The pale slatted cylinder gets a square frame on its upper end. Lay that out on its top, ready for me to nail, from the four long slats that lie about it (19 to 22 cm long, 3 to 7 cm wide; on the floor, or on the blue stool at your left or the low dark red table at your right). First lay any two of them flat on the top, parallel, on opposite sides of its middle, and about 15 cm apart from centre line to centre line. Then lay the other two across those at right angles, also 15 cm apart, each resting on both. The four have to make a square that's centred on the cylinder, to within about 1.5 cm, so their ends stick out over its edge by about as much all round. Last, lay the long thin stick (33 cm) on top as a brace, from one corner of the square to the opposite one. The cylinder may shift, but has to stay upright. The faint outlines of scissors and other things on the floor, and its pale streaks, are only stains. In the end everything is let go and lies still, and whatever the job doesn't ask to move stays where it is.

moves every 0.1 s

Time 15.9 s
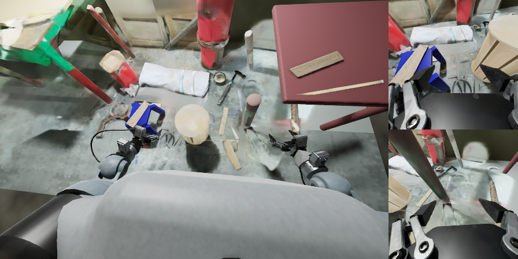C573 R597674296487557581598498518102e609586158 L430677310527557577594503465101e403592171

R488506502499501500500
R476512504497502500500
R459518506495504500493
R452521509494505500493
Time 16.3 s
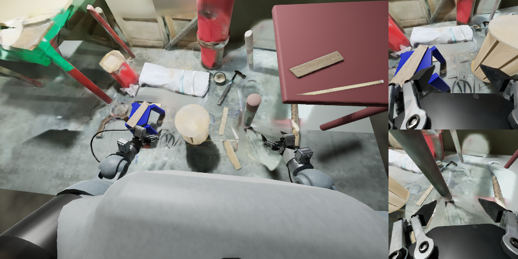C573 R587681297492563577599497512099e605593160 L430677310527557577594503465101e403592171

R445521510493505501490
R447520511492506501493
R446520511492507501489
R447521512491508501492
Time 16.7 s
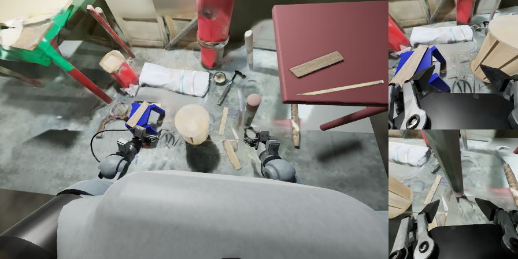C573 R567691300500573568600498502087e591610166 L430677310527557577594503465101e403592171

R448523515490508502489
R451524518490508502492e459541536
R456524525490508502489e462538545
R458525530490507502492
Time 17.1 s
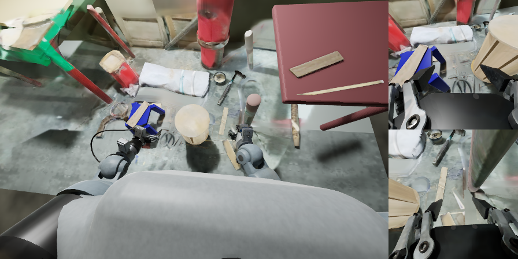C573 R549702308506583556599500489074e574627182 L430677310527557577594503465101e403592171

R464525537492507502490
R470526542492506501493
R477528543492505501492e488518570
R483529545493505501494e485512566
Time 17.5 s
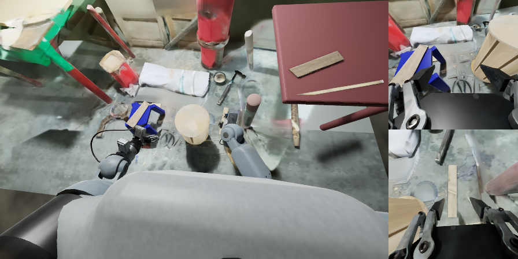C573 R537713324508589545598501480064e568636207 L430677310527557577594503465101e403592171

R492531534496504500500
R497532523
R501529510e511499525
R502521505e516498522
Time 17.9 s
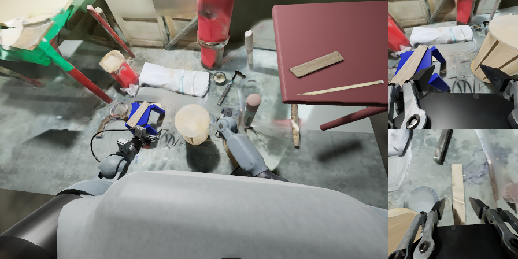C573 R535724332509590542597501477061e568637221 L430677310527557577594503465101e403592171

R503509504
R501503501
hold
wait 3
R500503500
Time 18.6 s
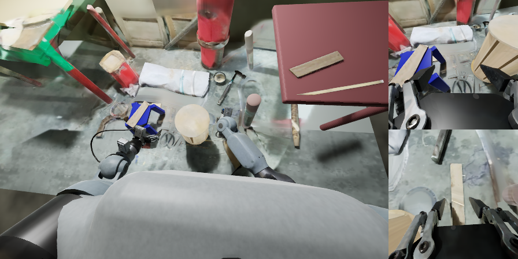C573 R536725333509590542597500477061e570637223 L430677310527557577594503465101e403592171

R501506499
R501507499e513498510
R502507499e517497514
R502504501
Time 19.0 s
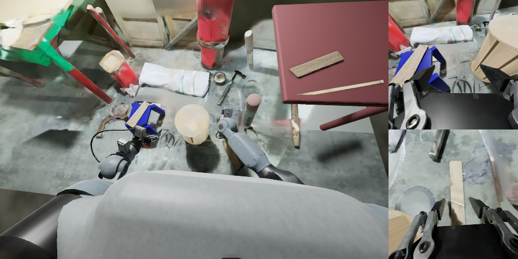C573 R536728333509590542597501477061e574636226 L430677310527557577594503465101e403592171

R500504500
R500503500e511497512
R500503500e515495515
R502502502
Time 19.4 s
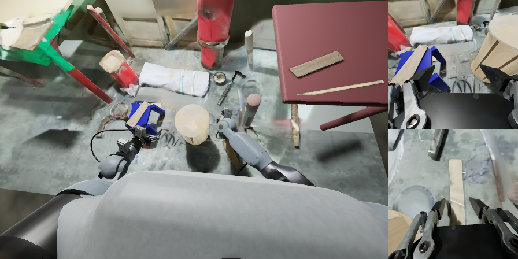C573 R536729333509590542597501477061e578635230 L430677310527557577594503465101e403592171

R499503500
R499503500
R499503500e509496512
R499503501e512495515
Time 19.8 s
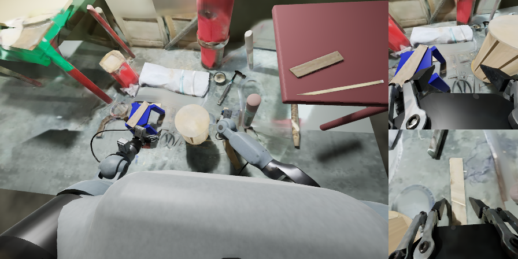C573 R536730333509590542597501477061e580634232 L430677310527557577594503465101e403592171

R501503501
R501504499
R501505497
R500500500
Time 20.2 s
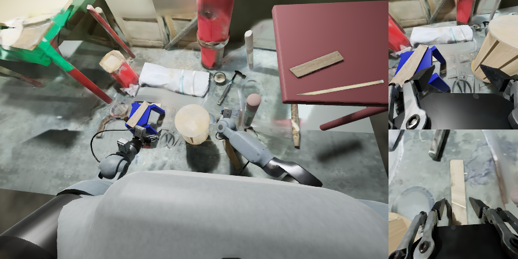C573 R536730334509590543597501477061e581633234 L430677310527557577594503465101e403592171

R500500500500500500500
hold
hold
R501499499500500500460
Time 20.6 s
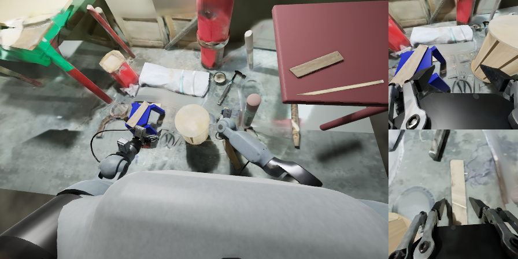C573 R536730334509590543597501477056e581633234 L430677310527557577594503465101e403592171

R501498499500500500460
R499499499500500500460
R498500498500500500467e503499503
R498500499500500500467e503499503
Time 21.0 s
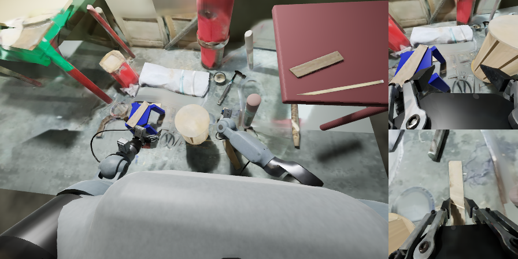C573 R536730334510590543597501477034e582633234 L430677310527557577594503465101e403592171

R499500499500499500467
R499500499
hold
R500486500
R500472500
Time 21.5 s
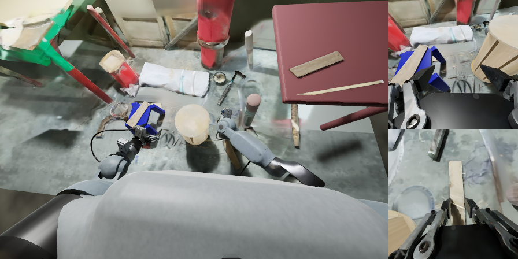C573 R537727333510590542597500478034e584633234 L430677310527557577594503465101e403592171

R495451504501497501490
R492438506501494501490
R490431508501491501490e527488513
R490430508501489502490e530484520
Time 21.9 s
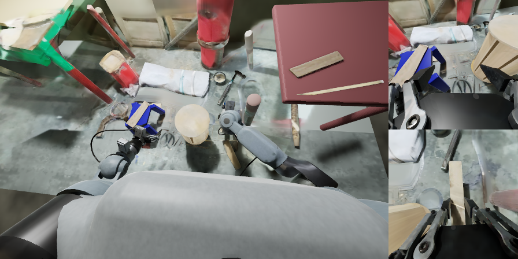C573 R535704333505591541599500487034e591630235 L430677310527557577594503465101e403592171

R489429508503487501490
R486430504502486501490
R478434497501485501490e523479529
R474435496502485501490e529469543
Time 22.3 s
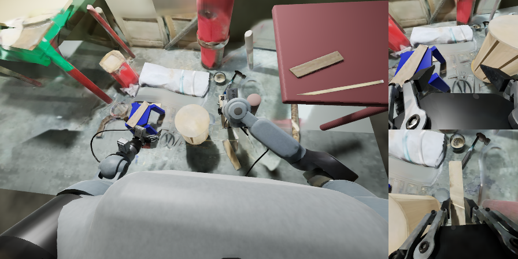C573 R529679332496591541600501507034e600623244 L430677310527557577594503465101e403592171

R465443490503483500490
R458449485503483500490
R449461477501483500490e496479543
R446467477501483500490e487481544
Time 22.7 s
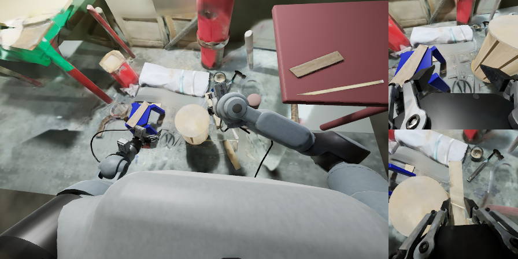C573 R511661324486591540595501530034e602614260 L430677310527557577594503465101e403592171

R444479474501483500490
R443488473501484500490
R441499470500486500490e467492533
R442505472500487499490e465490533
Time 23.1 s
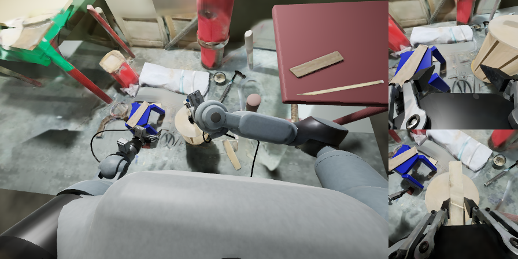C573 R486657313477590537587502550034e590612272 L430677310527557577594503465101e403592171

R449512475500489498490
R453517476500492499490
R469521484500496499490e477495514
R482522489e488489516
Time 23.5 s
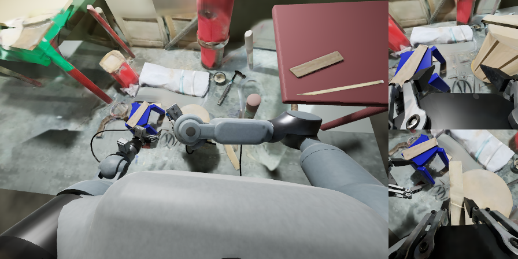C573 R469663305474590534581501558034e578612279 L430677310527557577594503465101e403592171

R495517500
R498514500
R501511501e503484514
R501509500e503478519
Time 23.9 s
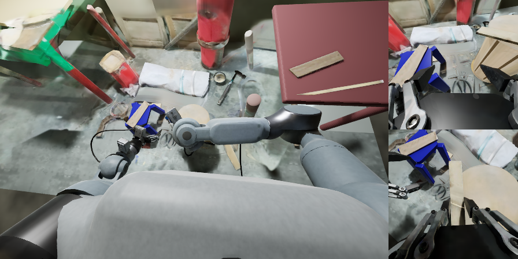C573 R468668304474590534581501558034e577608283 L430677310527557577594503465101e403592171

R503503504
R502502501
hold
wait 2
R500500500499500500518
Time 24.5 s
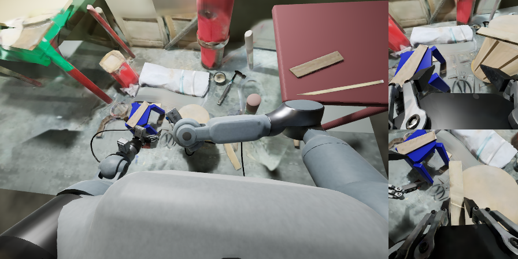C573 R468669305475591534581500558034e577606285 L430677310527557577594503465101e403592171

R500500500499500500518
R501500502500500500515
R500500501500500500505
hold
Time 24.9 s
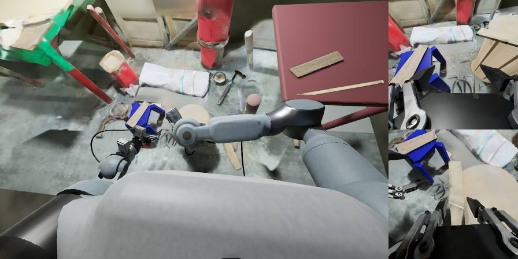C573 R468669305475591534581501558050e578605285 L430677310527557577594503465101e403592171

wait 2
R503487499
R505475498
R521471490e521476512
R539474482e539470509
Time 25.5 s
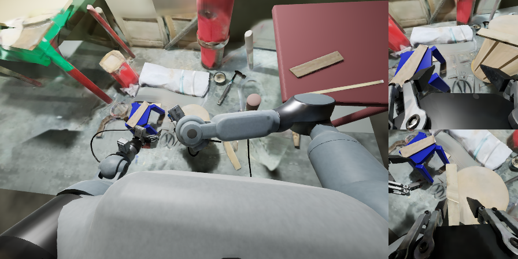C573 R475661303475591534582501558051e583600287 L430677310527557577594503465101e403592171

R553486477
R555495471
R556512470e558482478
R553522470e556481473
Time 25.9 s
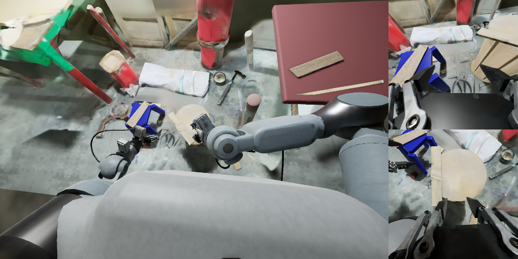C573 R498661294475590535581500558051e605593280 L430677310527557577594503465101e403592171

R552534474497501498500
R547541474495502497500
R544546476491505495508
R544550478488507493508
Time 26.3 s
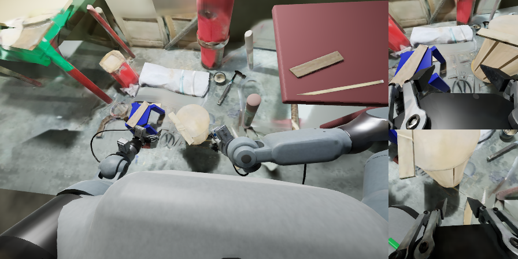C573 R516678284481594528584501554055e619590269 L430677310527557577594503465101e403592171

R542551483488508492512
R543552483487509492509
R542552484487509493511
R543553484487509492508
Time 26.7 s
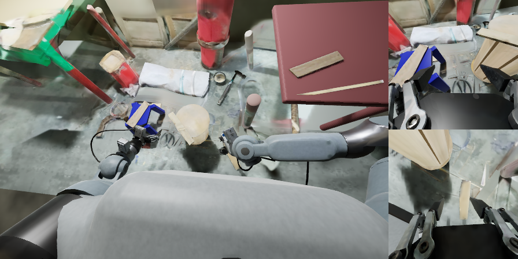C573 R533698278493599512590502543068e622591264 L430677310527557577594503465101e403592171

R539554485488508493509
R535555487489507495506
R524549491493504496500
R515542495497502497500
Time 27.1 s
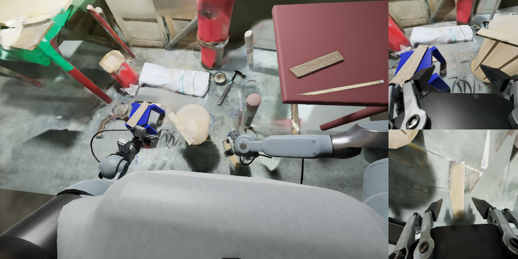C573 R544718274499600500593501536075e620595262 L430677310527557577594503465101e403592171

R505530495
R504522497
R501511498
R500504498
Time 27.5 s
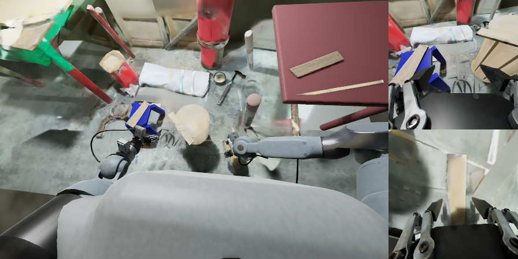C573 R545725273500600499593501536075e618598263 L430677310527557577594503465101e403592171

hold
hold
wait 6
R500505500
R500510499500499500500
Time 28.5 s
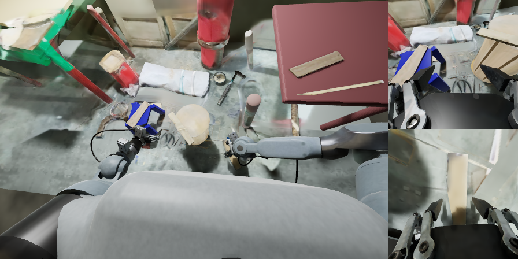C573 R544727273499600499593501536075e617599263 L430677310527557577594503465101e403592171

R501511499
R501509499
R501506500
R501504499e497498506
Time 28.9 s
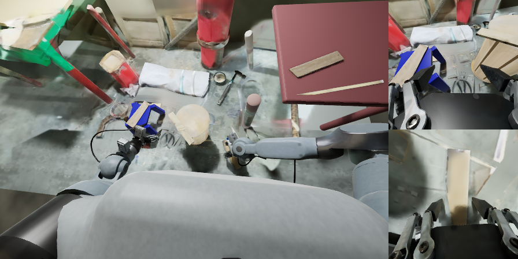C573 R545730272500600499593501536075e616600263 L430677310527557577594503465101e403592171

R500502500500500500460e498497506
R501500501500499500460
R501500501500500500460
R500499498499500500460
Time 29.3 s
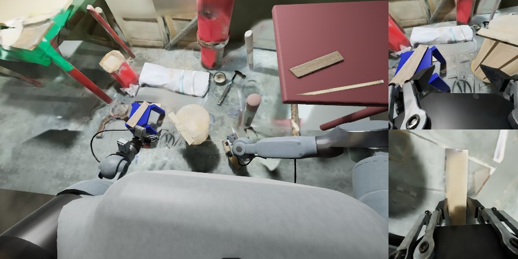C573 R545730273500600499593501537050e616599264 L430677310527557577594503465101e403592171

R500499499499500500460
R500499499499500500460
hold
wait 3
R499485500
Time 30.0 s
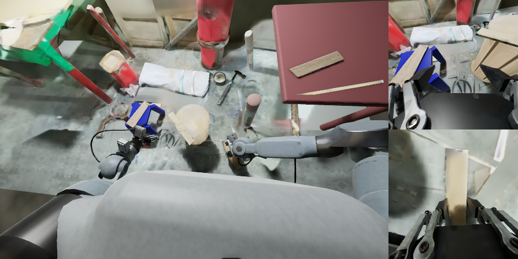C573 R545729272500600498593501537050e616598264 L430677310527557577594503465101e403592171

R499471501
R495452510
R492441517
R488436527
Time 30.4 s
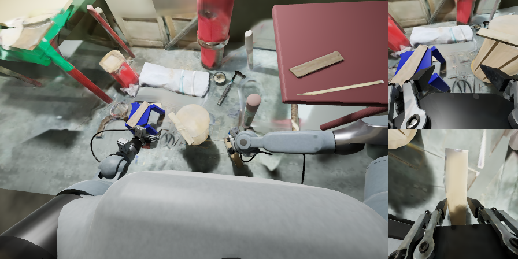C573 R545710276501600497593500536050e621591266 L430677310527557577594503465101e403592171

R487437530
R488438533
R489438533
R488439534502497501490
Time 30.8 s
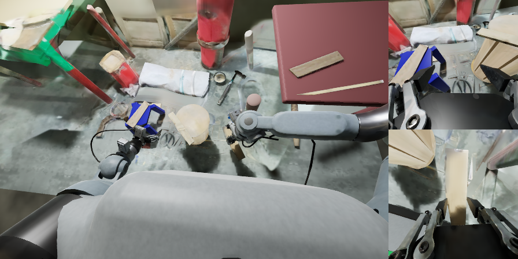C573 R541686287500600496593501537050e623579271 L430677310527557577594503465101e403592171

R486439535503496501490
R478443537503494501490e486458532
R471447537502492501490e477455539
R466457541502492500490
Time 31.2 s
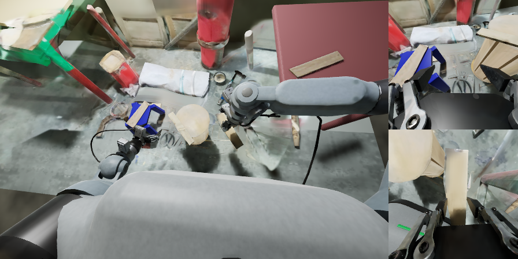C573 R531664300499600497589502545050e616565284 L430677310527557577594503465101e403592171

R461467544502492499490
R453482544502492500490e448471540
R449493545502493500490e435449541
R456506541502495498490
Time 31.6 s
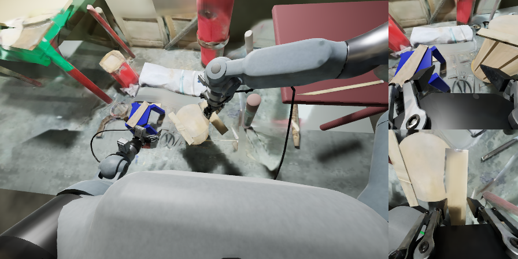C573 R510658315498600497583503556050e595552299 L430677310527557577594503465101e403592171

R462514541502496497490
R475520528e449480514
R490519523503500498490
R499519511e492514502
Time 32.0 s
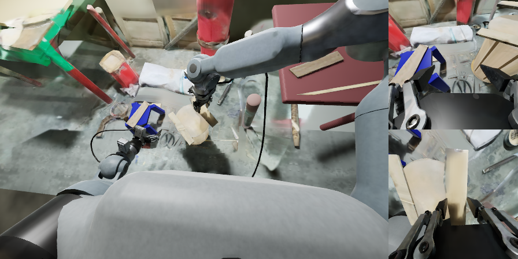C573 R500665325500600499581501558050e576544305 L430677310527557577594503465101e403592171

R498516502
R500511501
R500508501
R500504501
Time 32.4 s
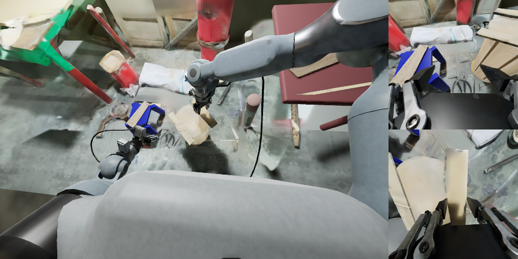C573 R500669325500600498581501558050e575548306 L430677310527557577594503465101e403592171

R500501501
hold
hold
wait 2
R500501501500500500518 L492497506495501502500
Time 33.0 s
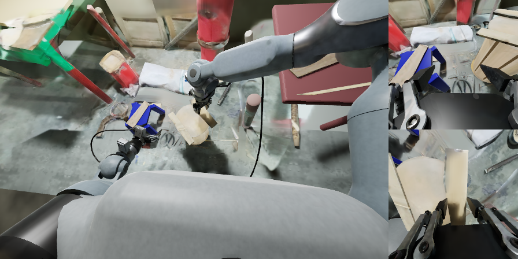C573 R500669325500600498582501558050e575547306 L429677310527559576593502465101e402592173

R500501501500500500518 L484494512490502503500
R504487502500500500515 L478486522486504506494
R507473502500499500505 L475486523480505509494
R524461507 L475483526479505510492
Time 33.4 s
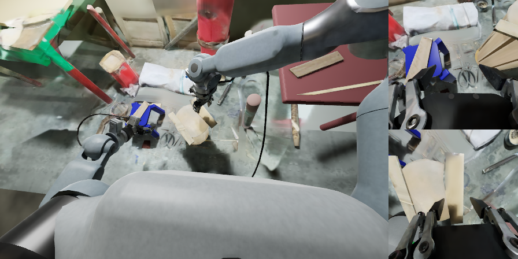C573 R502662326498600498581503558066e576538304 L420675316524580555591501460096e387587189

R541457511 L477483525479505510495e427434593
R555457515 L476487523479505511493e425385622
R558458515 L471496516474507514495e452377634
R559460515501500497500 L468500519481509510493e484422599
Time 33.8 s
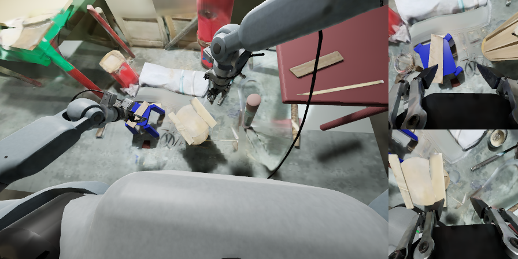C573 R520646330497600498581503559066e575509295 L410670323516594530588500453088e367558224

R538476510 L485503516490507505495e498466558
R517492505 L492503507497501503500
R502501497 L497504495
R500500497
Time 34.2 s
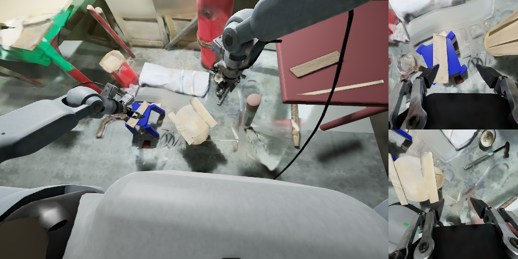C573 R527641333500600499581501558066e572500290 L407670326514596525587500450085e366551237

R500500498
hold
hold
hold
hold
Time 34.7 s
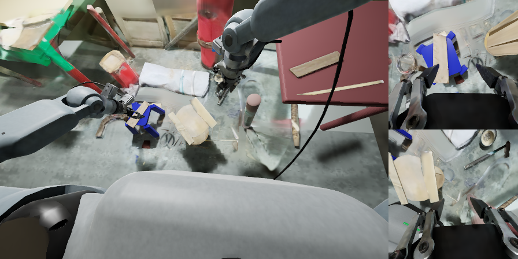C573 R527641332500600498581501558066e571499290 L407670326514596525587500450085e366551237

hold
hold
R509493503500498500500 L491501507500501500500
R518486506500495500500 L483503513501501499500
R532477513501491499500 L474511519503501498500
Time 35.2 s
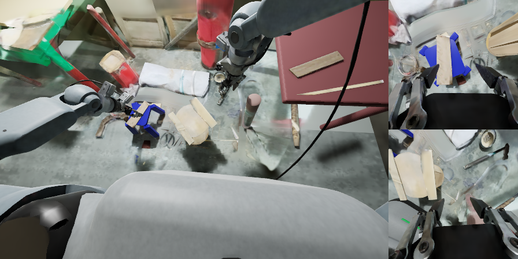C573 R531638333499600498577502564066e571495287 L404671330516595526586499448085e367551239

R539472515501488499500 L471520519504503498500
R541470517502487500500 L474527512502502499500
R538470516501486501500 L481529506501501500500
R537472514501484500500e517489484 L491526501
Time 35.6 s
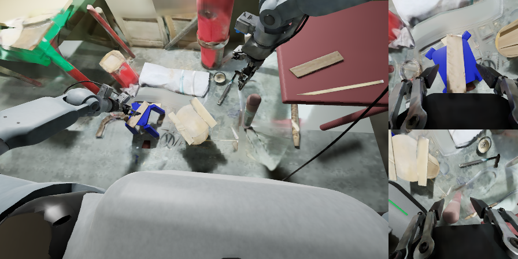C573 R548626337500600498561502579066e577489280 L396681336519594529584500446085e368551246

R537472515501483500500e510488484 L495522498
R541471514501482500500 L498517498
R544471515501481501500 L498513498
R546470514501478501500 L499508498e502495510
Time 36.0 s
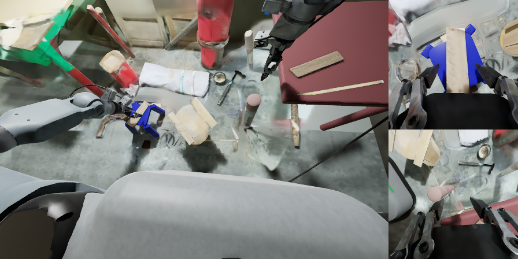C573 R565615341501600498534502594066e583485273 L396687335519594529584500446085e369552251

R549469515501477500500 L499503499e502494507
R551469515502477500505e533503485
R553469515502476501505e537507486
R551471515501478502505
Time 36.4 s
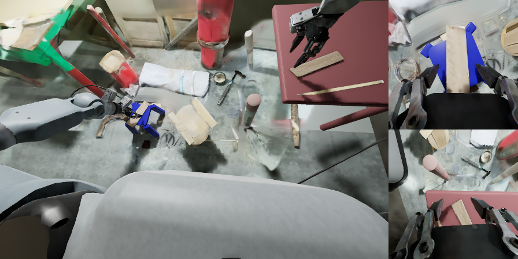C573 R586603345501600498497502600071e594486268 L395688335518594528584500446085e369551253

R553471516501479500500
R556477515501481500500
R558483515502484501500e527517498
R553500513501489500500e525521504
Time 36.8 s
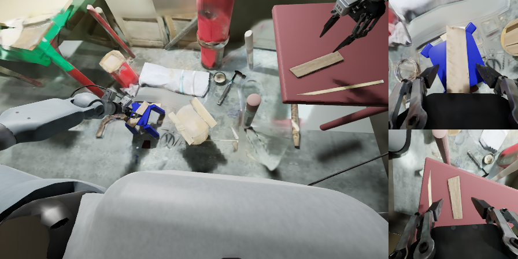C573 R609595350501600499470501595072e603491266 L395688335518594529584500446085e369551253

R546513513501492500500
R525520508500496501500
R512521504
R503513502
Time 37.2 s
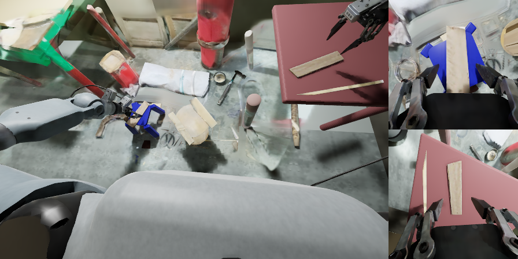C573 R618602353501600499466501594072e608497269 L395688335518594529584500446085e369551253

R502505500
hold
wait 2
L500503499
L499506499
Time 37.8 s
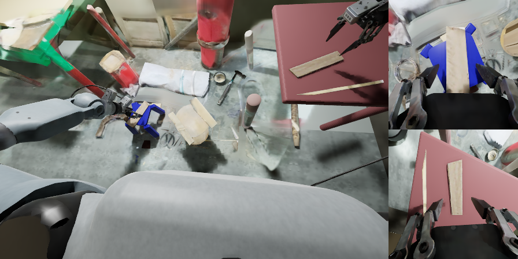C573 R618603353501600499466501594072e608497269 L396688336519594529584500446085e369551253

L499507498
L498507498500501500500
L499506499
L498505499
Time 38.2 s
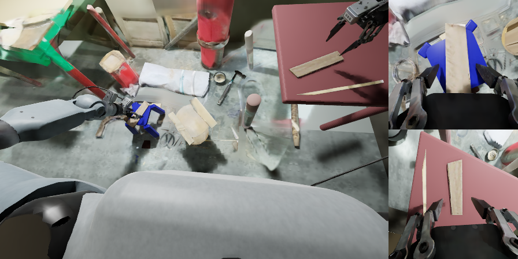C573 R618603353501600499465501594072e608497269 L395690335519594529583500445085e370551255

L499504499
L499504499
L499504499e502497507
L499504499e502496508
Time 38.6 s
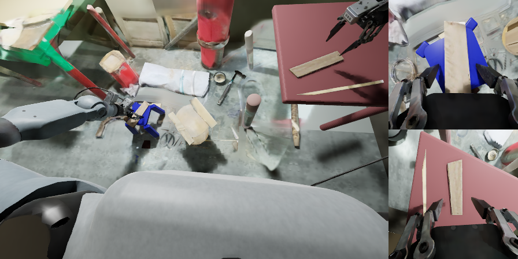C573 R618603353501600499465501594072e608497269 L396692335520594529583499445085e370551256

L498503500
L498503500
L499503500
L499504499
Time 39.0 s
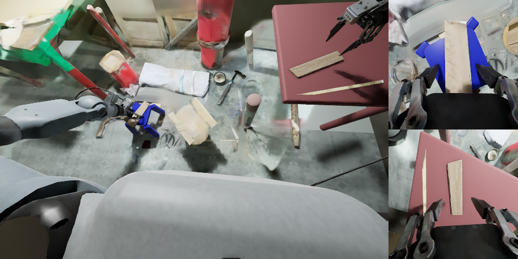C573 R618603353501600499465501594072e608497269 L395692335520594529583500445085e371550258

L499505499
L500500500
L500500500500500500500
hold
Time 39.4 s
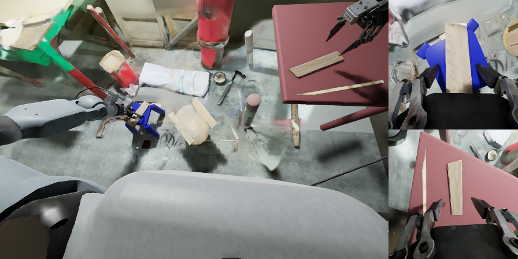C573 R618603353501600499465501594072e608497269 L396692336520593530583500445085e371550258

hold
L500498500500500500460
L500496500500500500460
L498497499500500501460
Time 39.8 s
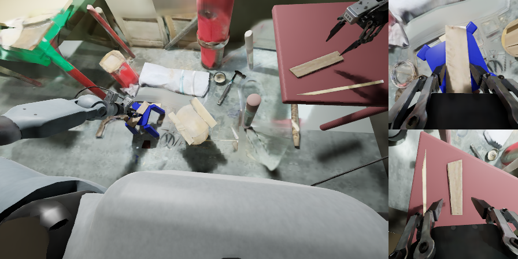C573 R618603353501600499465501594072e608497269 L396691337520593530583499445054e371550258

L498499498500500501460
L500499499500500500460
L500499499500500500460
L499500499500500500460
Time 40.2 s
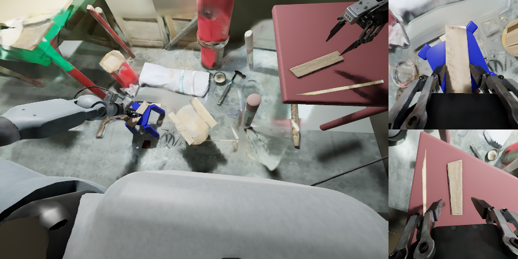C573 R618603353501600499465501594072e608497269 L396691336520593530583500445054e370550256

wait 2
L500488499
L501475499
L520464502
L537459503
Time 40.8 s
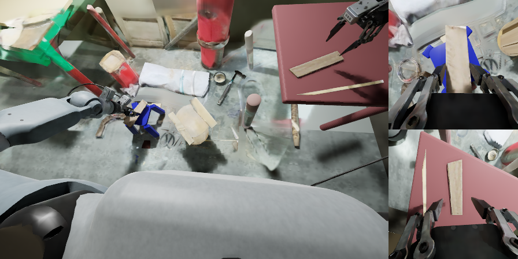C573 R618603353501600499465501594072e608497269 L398681335519594529584500445054e368549249

L554461502
L559467502
L563471499
L562473498500503499490
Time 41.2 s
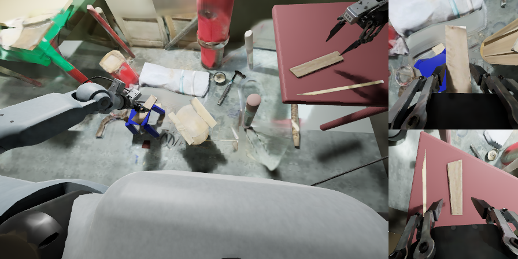C573 R618603353501600499465501594072e608497269 L420669334519594529584500446054e368549247

L564474498500508499490
L563475498500512500490
L562478497500514500490
L562480498501516500490e516475543
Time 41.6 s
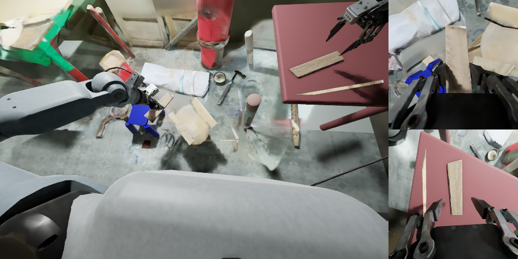C573 R618603353501600499465501594072e608497269 L446660333524594525574499433054e372545258

L561488498500515500490e523470552
L559494497500515501490
L552507497500512501490
L546515497500509500490e536486550
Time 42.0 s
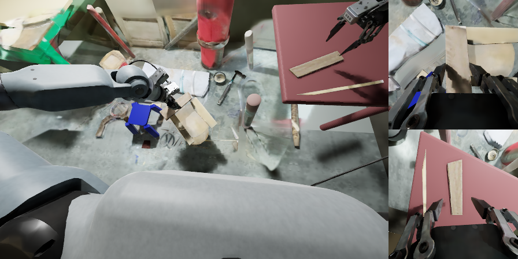C573 R618603353501600499465501594072e608497269 L469659332529594521560499420054e382537278

L527520497500504500490e531488538
L509521500
L501518500
L501514499
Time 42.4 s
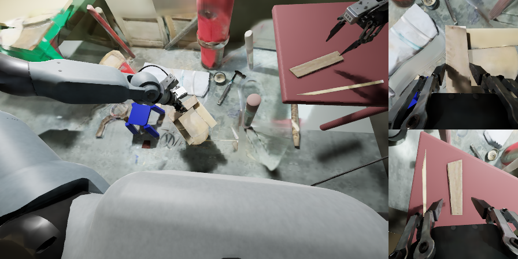C573 R618603353501600499465501594072e608497269 L475666331529594520558500419054e391535288

L500509500e511494510
L500506500e512491510
L498503501
L498501501
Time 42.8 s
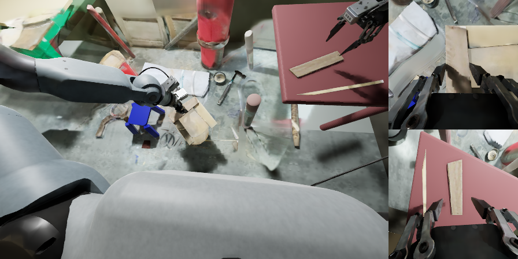C573 R618603353501600499465501594072e608497269 L474669331529594520558500419054e393533290

hold
hold
hold
R501508500 L500500501500500500518
R501517500 L500500501500500500518
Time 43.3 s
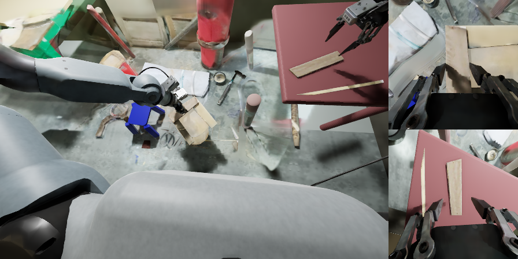C573 R619605353501600500465500594072e608498270 L474669331529594520558500419061e393533290

R502524499 L494489498500500500515
R503526498 L488478496500500500505e493479485
R503524498 L468476488e479477467
R502521498 L450478481
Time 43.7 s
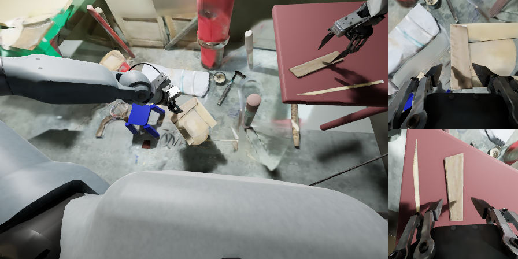C573 R620614354500600500465500594072e609502272 L465661329529594520558500418071e387527281

R501517498e506509502 L447486478
R501514497e507508501 L455489482
R498507498 L461493484e484491460
R498502499 L465494487e493486470
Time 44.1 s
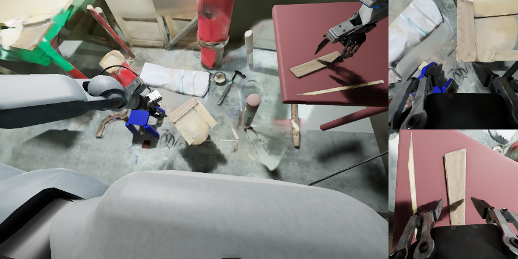C573 R620618353501600500465501594072e611504273 L446657322529594520558500419071e376525260

L467495488
L471496490
L470497489
L466497489e506476487
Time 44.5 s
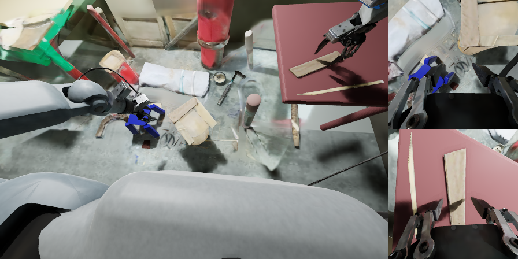C573 R620618353501600500465501594072e611504273 L434655317530593520558499418071e375519251

L461497487e509472490
L457497486
L463498487
L469498490
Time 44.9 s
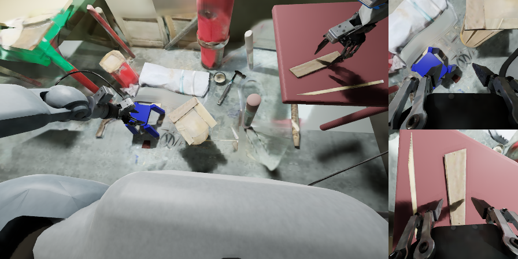C573 R620618353501600499465501594072e611504273 L420654312529593520558499419071e378510248

L484499494
L493500499
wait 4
R500503500
R499506500
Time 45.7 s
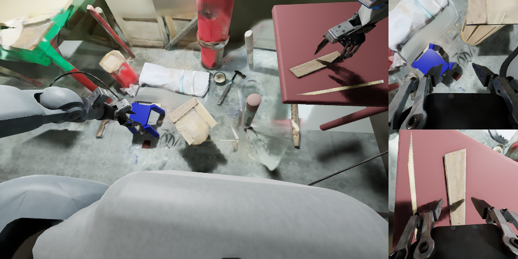C573 R620618353501600500466501594072e611504273 L417654311529594520559500419071e379508247

R499507500
R500507500
R501507500
R501505500
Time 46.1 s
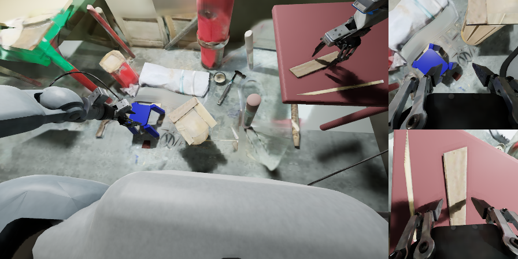C573 R620621353501600499465501594072e611505274 L417654311529594520558500419071e379508247

R500504500
R501505500
R501505499
R501504499
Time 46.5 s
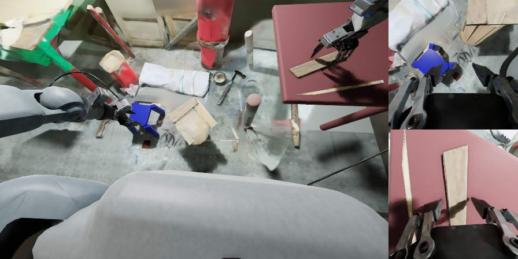C573 R619622353501600500465501594072e611506274 L417654311529594520558500419071e379508247

R501504500
R501504500
R501504500
R501504500
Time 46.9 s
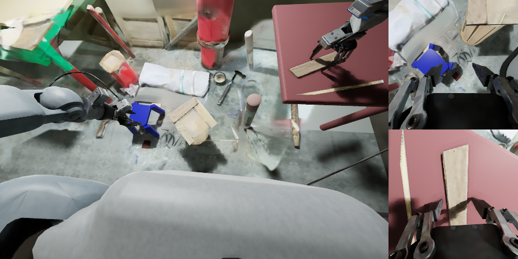C573 R619623353500600500465501594072e611506275 L417654311529594520558500419071e379508247

R501504500
R500500500
hold
hold
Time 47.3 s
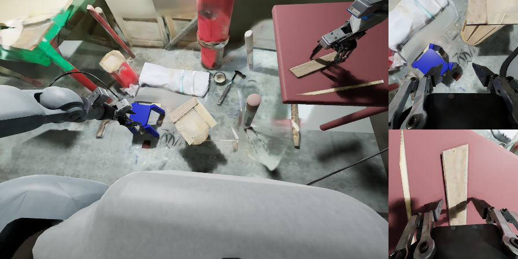C573 R619623353501600500465501594072e611506275 L417654311529594520558500419071e379508247

hold
R500498500500500500460
R500496500500500500460
R501498499500500500460
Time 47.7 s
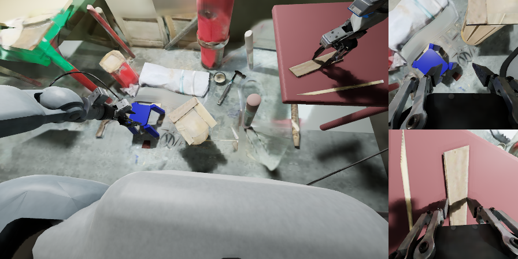C573 R619623354501600500465501594046e611506275 L417654311529594520558500419071e379508247

R501500500500500500460
R501500500500500500460
R501499500500500500460
R499487500
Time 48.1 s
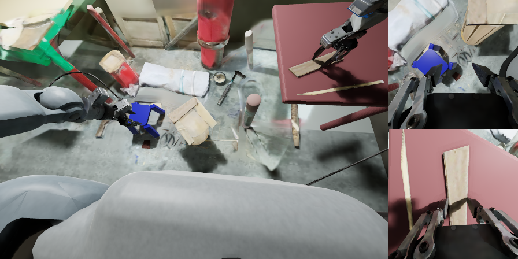C573 R619622353501600499465501594046e610505274 L417654311529594520558500419071e379508247

R497475499
R479471497
R461474492501498500490
R445483487500495501490e495482486
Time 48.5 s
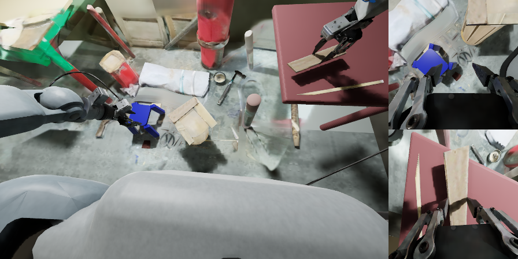C573 R609612351501600500465501594046e608498270 L417654311529594520558500419071e379508247

R439489484500494501490e496485489
R436495482500494500490
R436497483500493500490
R435499482500492500490
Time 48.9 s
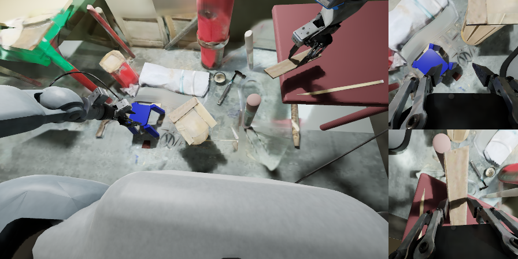C573 R584610345501600500457500590046e604493268 L417654311529594520558500419071e379508247

R437501482500493500490e490495503
R437504481500493500490e491499506
R437507481500492501490
R438512480499492500490
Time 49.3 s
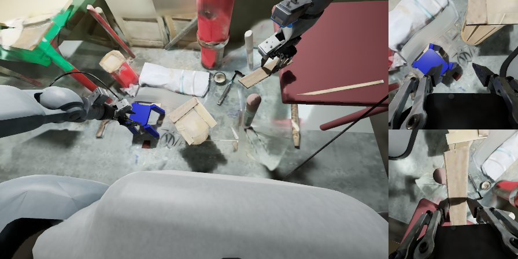C573 R559612339501600501449500586046e598491271 L417654311529594520558500419071e379508247

R440515480499494500490
R442521480500494500490e483510521
R444525479500494500490e486517525
R445531477499496501490
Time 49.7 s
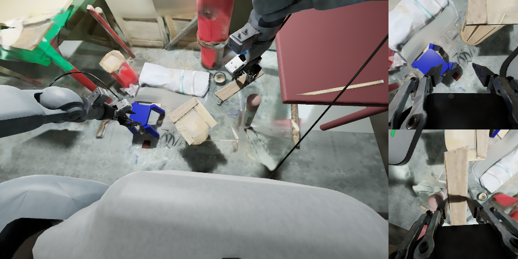C573 R535621332501600501444500583046e589495280 L417654311529594520558500419071e379508247

R448534476
R452535472
R454535469e485533529
R458536466e488538529
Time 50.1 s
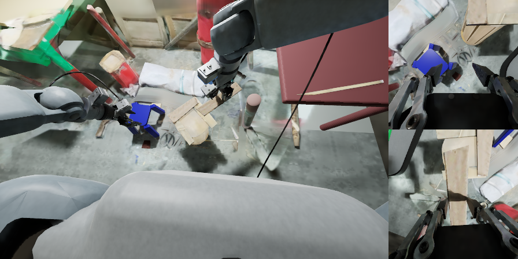C573 R517635322502600502443500582046e580504291 L417654311529594520558500419071e379508247

R458539461
R462540460
R466541460
R471540464
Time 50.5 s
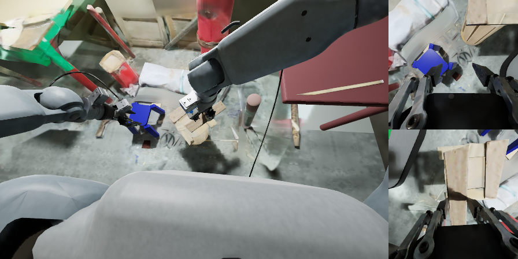C573 R501651308501600501443499582046e570517300 L417654311529594520558500419071e379508247

R474539467e477541517
R483532478e483534512
R489526488
R495518499
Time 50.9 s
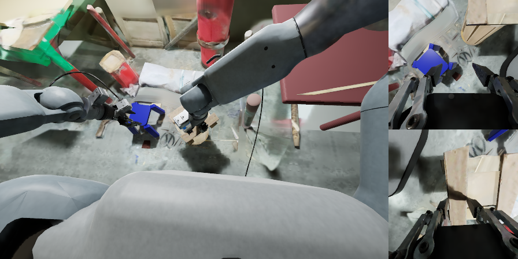C573 R495663300501600500442500582046e564529305 L417654311529594520558500419071e379508247

R498515500
R499510501
R500507501
R500503502
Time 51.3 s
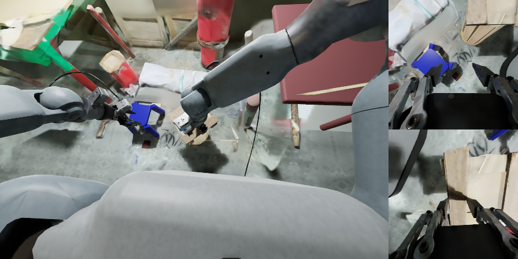C573 R495667299501600500442501582046e564534306 L417654311529594520558500419071e379508247

R500501503
R500501503
R500501502
R499500502
R499500502
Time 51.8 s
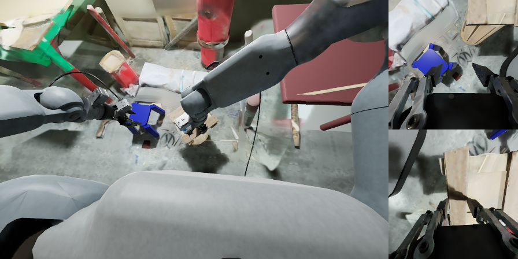C573 R495667300501600500442500582046e564534306 L417654311529594520558500419071e379508247

hold
hold
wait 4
R500500500500500500518
R500500500500500500518
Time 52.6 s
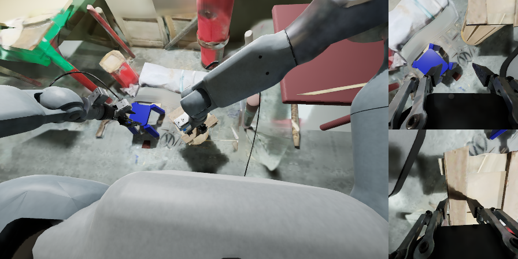C573 R495667300501600500442500582053e564534306 L417654311529594520558500419071e379508247

R500500500500500500515
R500500500500500500505
hold
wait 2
R504487500
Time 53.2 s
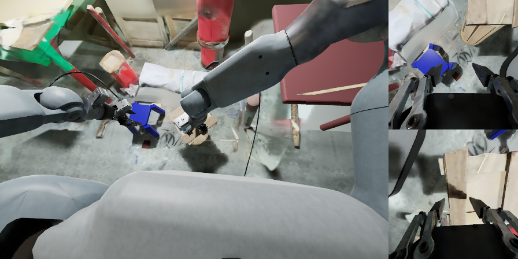C573 R495666300501600500442500582063e566533305 L417654311529594520558500419071e379508247

R507473501
R524461502
R540457502
R550458503
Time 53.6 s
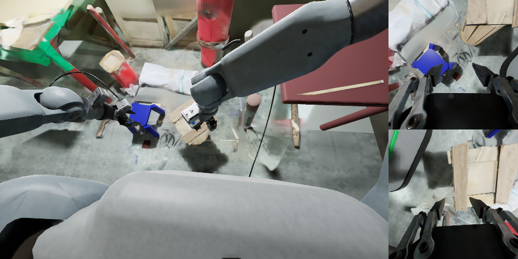C573 R506651302500600500443500582063e577520299 L417654311529594520558500419071e379508247

R552460502e543453468
R554462502e542454462
R556462503
R556463504
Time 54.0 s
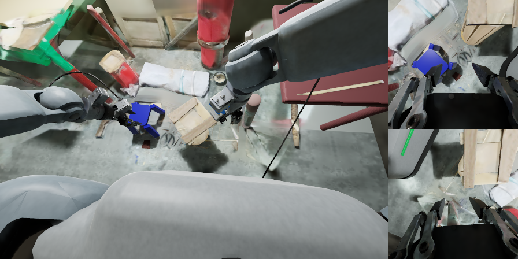C573 R528636303500600500442500582063e596504283 L417654311529594520558500419071e379508247

R555464503
R556466504500501499500
R557467505500503500500
R558472509500506500496
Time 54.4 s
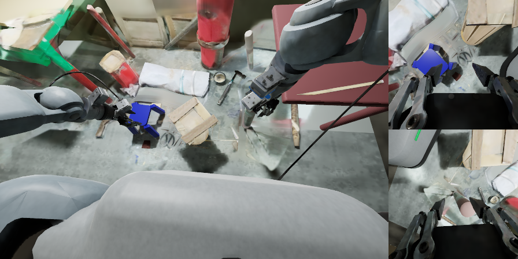C573 R552622305501600500444501583063e613497263 L417654311529594520558500419071e379508247

R559476511500509500500
R561480514501511500493e539516456
R561483516501512501495e537522459
R559486515500512501492
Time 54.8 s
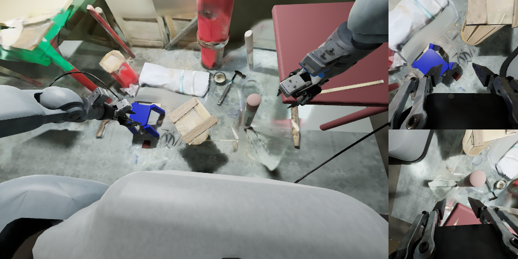C573 R577614309501600499457501590056e627502245 L417654311529594520558500419071e379508247

R562487517501512500494
R562489518501513501492
R563490518500513501495
R564492518500512500493
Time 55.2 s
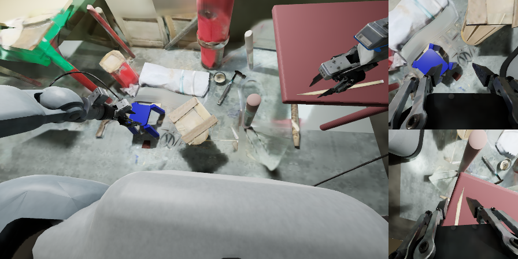C573 R602610316501600499473501596047e633507237 L417654311529594520558500419071e379508247

R564493518501511500495
R563498517501510500494
R562503518500509500500
R544515512500506500500
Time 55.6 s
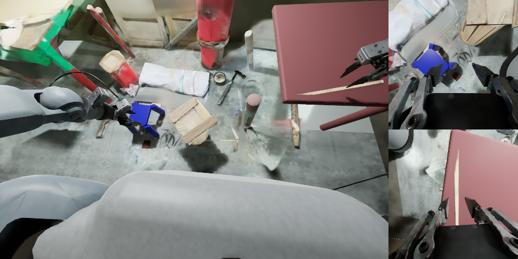C573 R627610323501600500485500599041e635511236 L417654311529594520558500419071e379508247

R527525506500504500500
R510525500e497499510
R504521499e495496509
R501510498
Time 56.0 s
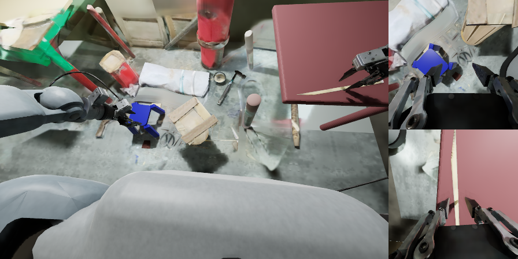C573 R632618324502600500487500599041e635511239 L417654311529594520558500419071e379508247

R500504498
hold
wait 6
R500503499
R499506499
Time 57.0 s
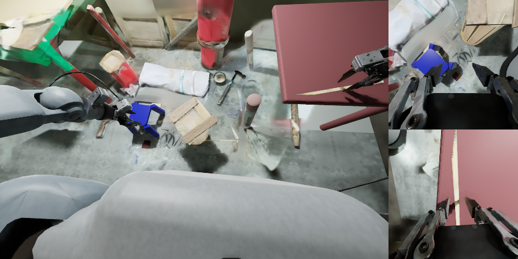C573 R631619324501600500487500599041e634511240 L417654311529594520558500419071e379508247

R499507499500499500500
R500508498
R500506498
R500505498e497496504
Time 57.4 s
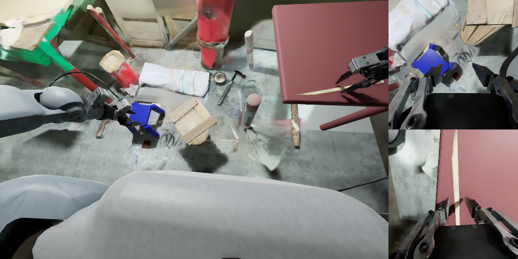C573 R631622324501600500486500599041e635512240 L417654311529594520558500419071e379508247

R500505499e496495504
R500504498
R499504499
R499504499
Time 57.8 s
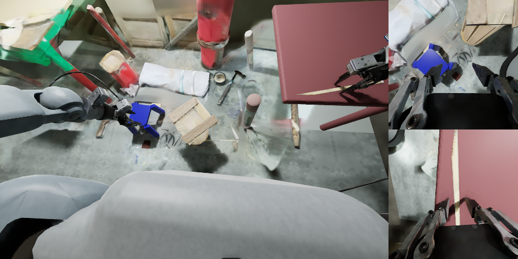C573 R632623324501600500486500599041e634511241 L417654311529594520558500419071e379508247

R499504498
R500500500
hold
hold
hold
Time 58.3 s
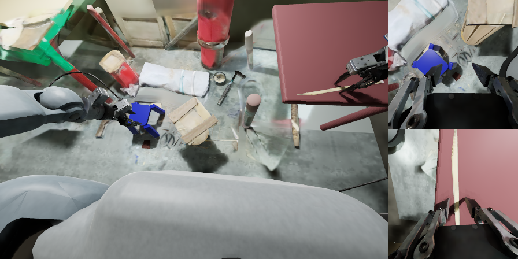C573 R632623324501600500486500599041e634511241 L417654311529594520558500419071e379508247

R500501500500500500460
R500502500500500500460
R500502499500500500473
R500501499500500500488
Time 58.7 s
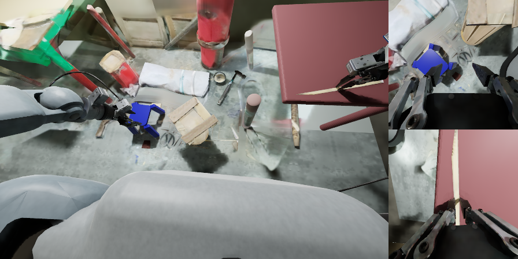C573 R631623324501600500486500599013e633510241 L417654311529594520558500419071e379508247

R500501499500500500488
R500501499500500500488
R498488499
R496475499
R475469501501495500490
R456471501501490500490
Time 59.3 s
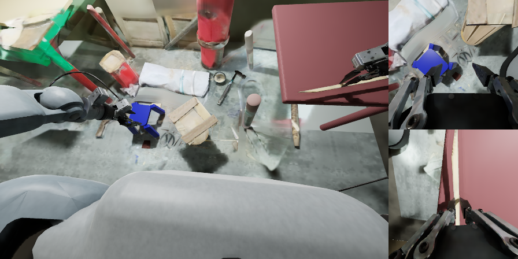C573 R626614323501600500482500598013e632507240 L417654311529594520558500419071e379508247

R440479498500483500490
R436486497500479500490
R432492496500475500490
R432495496500473500490
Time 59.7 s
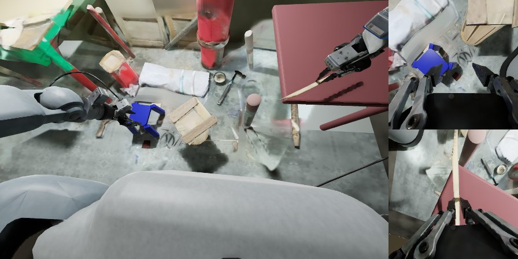C573 R600609323501600500453500588013e627501244 L417654311529594520558500419071e379508247

R433498495500470500490
R434500495500469500490
R434503494500470500490
R433506494500470499490
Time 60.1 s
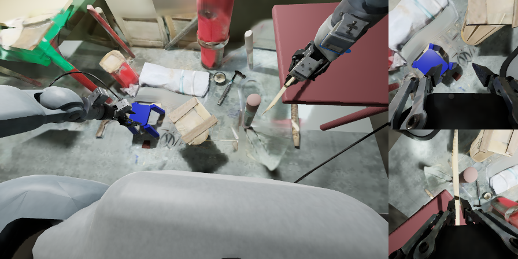C573 R573610322501600501420500560013e618497254 L417654311529594520558500419071e379508247

R434510494499472499490e479504537
R435514494499473500490e479510540
R436520494499476501490
R436523493500478500490
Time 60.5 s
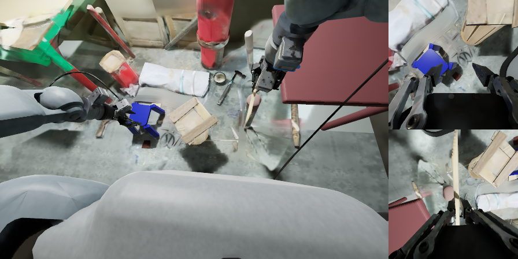C573 R547616321501600501404501528013e607498270 L417654311529594520558500419071e379508247

R440529493500485500490
R443533493499492500490e465522543
R446536495499496500490e465529543
R444537495
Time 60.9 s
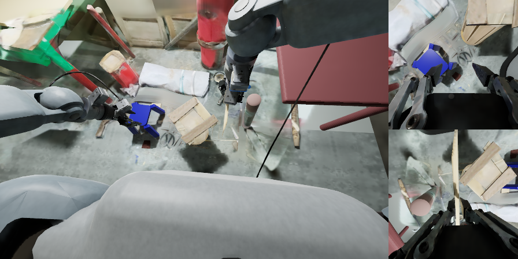C573 R524630318501600501401501517013e592506287 L417654311529594520558500419071e379508247

R445537496
R446537496e463544535
R446538496e467554532
R444540494
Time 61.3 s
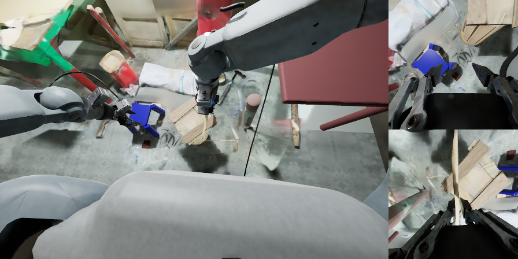C573 R502646316501600501401501516013e576523301 L417654311529594520558500419071e379508247

R448539495
R454537498e468556516
R468531500e488562512
R477527496
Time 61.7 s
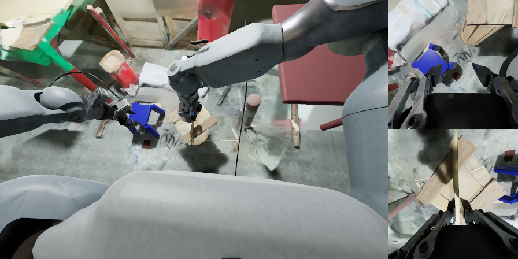C573 R487660316501600501401501516013e566542307 L417654311529594520558500419071e379508247

R487519498
R494513500e503531500
R497509502e506527499
R496507499
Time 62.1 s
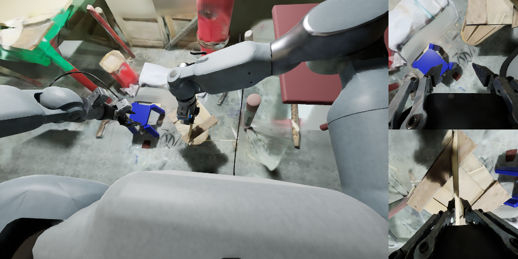C573 R485666315501600500401501516013e566553307 L417654311529594520558500419071e379508247

R497502500
R499499502
R499499502e501505500
R499499502e501505500
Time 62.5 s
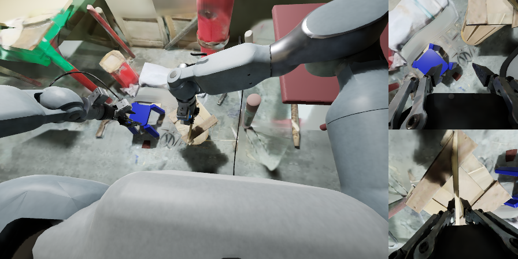C573 R485667315501600500401501516013e566555307 L417654311529594520558500419071e379508247

hold
R499499502
R499499502
hold
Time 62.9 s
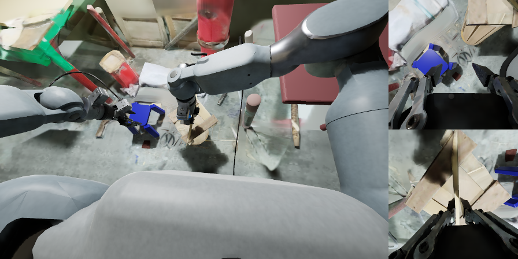C573 R484666315501600500401501516013e566555307 L417654311529594520558500419071e379508247

hold
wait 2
R500500500501500500518
R500500500501500500518
R500500498500500500515
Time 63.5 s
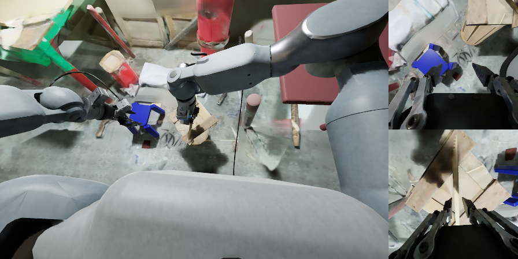C573 R484666316501600501401500517028e566555307 L417654311529594520558500419071e379508247

hold
hold
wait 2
R502488499
R503476499
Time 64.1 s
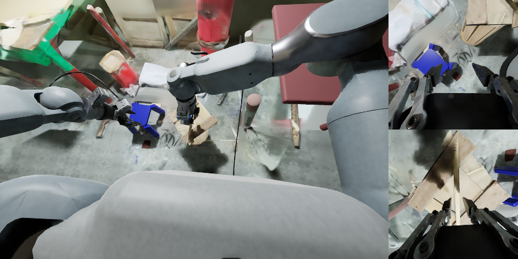C573 R485663315501600501401501517030e569553307 L417654311529594520558500419071e379508247

R516464495
R529459489e537479495
R541463484e547479490
R545468480
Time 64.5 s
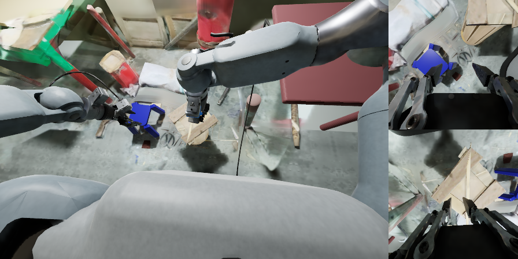C573 R498649311501600501402500518030e583545304 L417654311529594520558500419071e379508247

R547475479
R544480481
R533487485
R524491488e518479488
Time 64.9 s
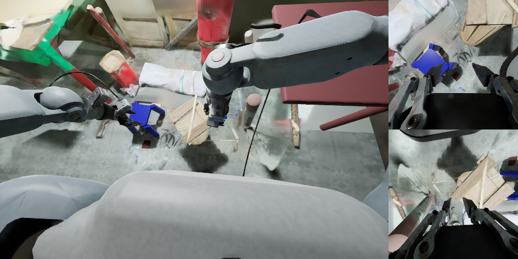C573 R513642304500600501402500518030e599539297 L417654311529594520558500419071e379508247

R512496493e506482494
R505498500
hold
hold
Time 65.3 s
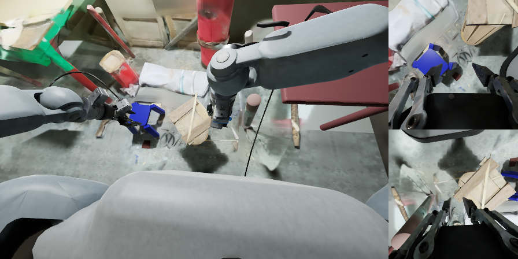C573 R515641303501600501401500517030e600535296 L417654311529594520558500419071e379508247

hold
hold
hold
hold
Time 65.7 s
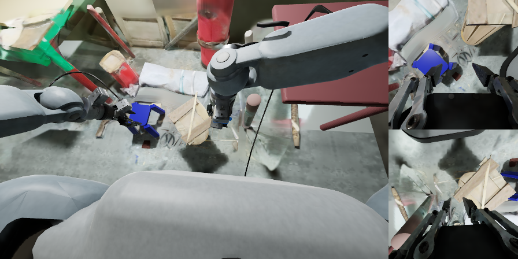C573 R515641303501600501401500517030e600535296 L417654311529594520558500419071e379508247

hold
hold
hold
hold
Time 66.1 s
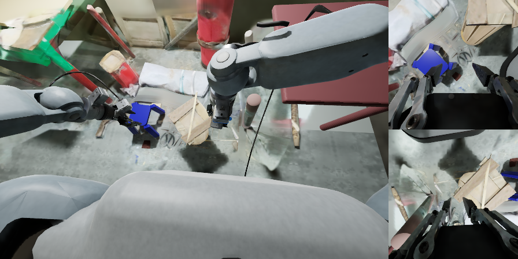C573 R515641303501600501401500517030e600535296 L417654311529594520558500419071e379508247

hold
hold
hold
hold
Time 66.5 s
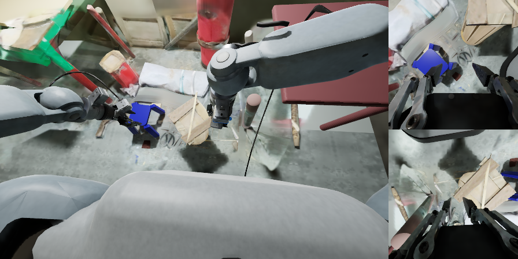C573 R515641303501600501401500517030e600535296 L417654311529594520558500419071e379508247

done
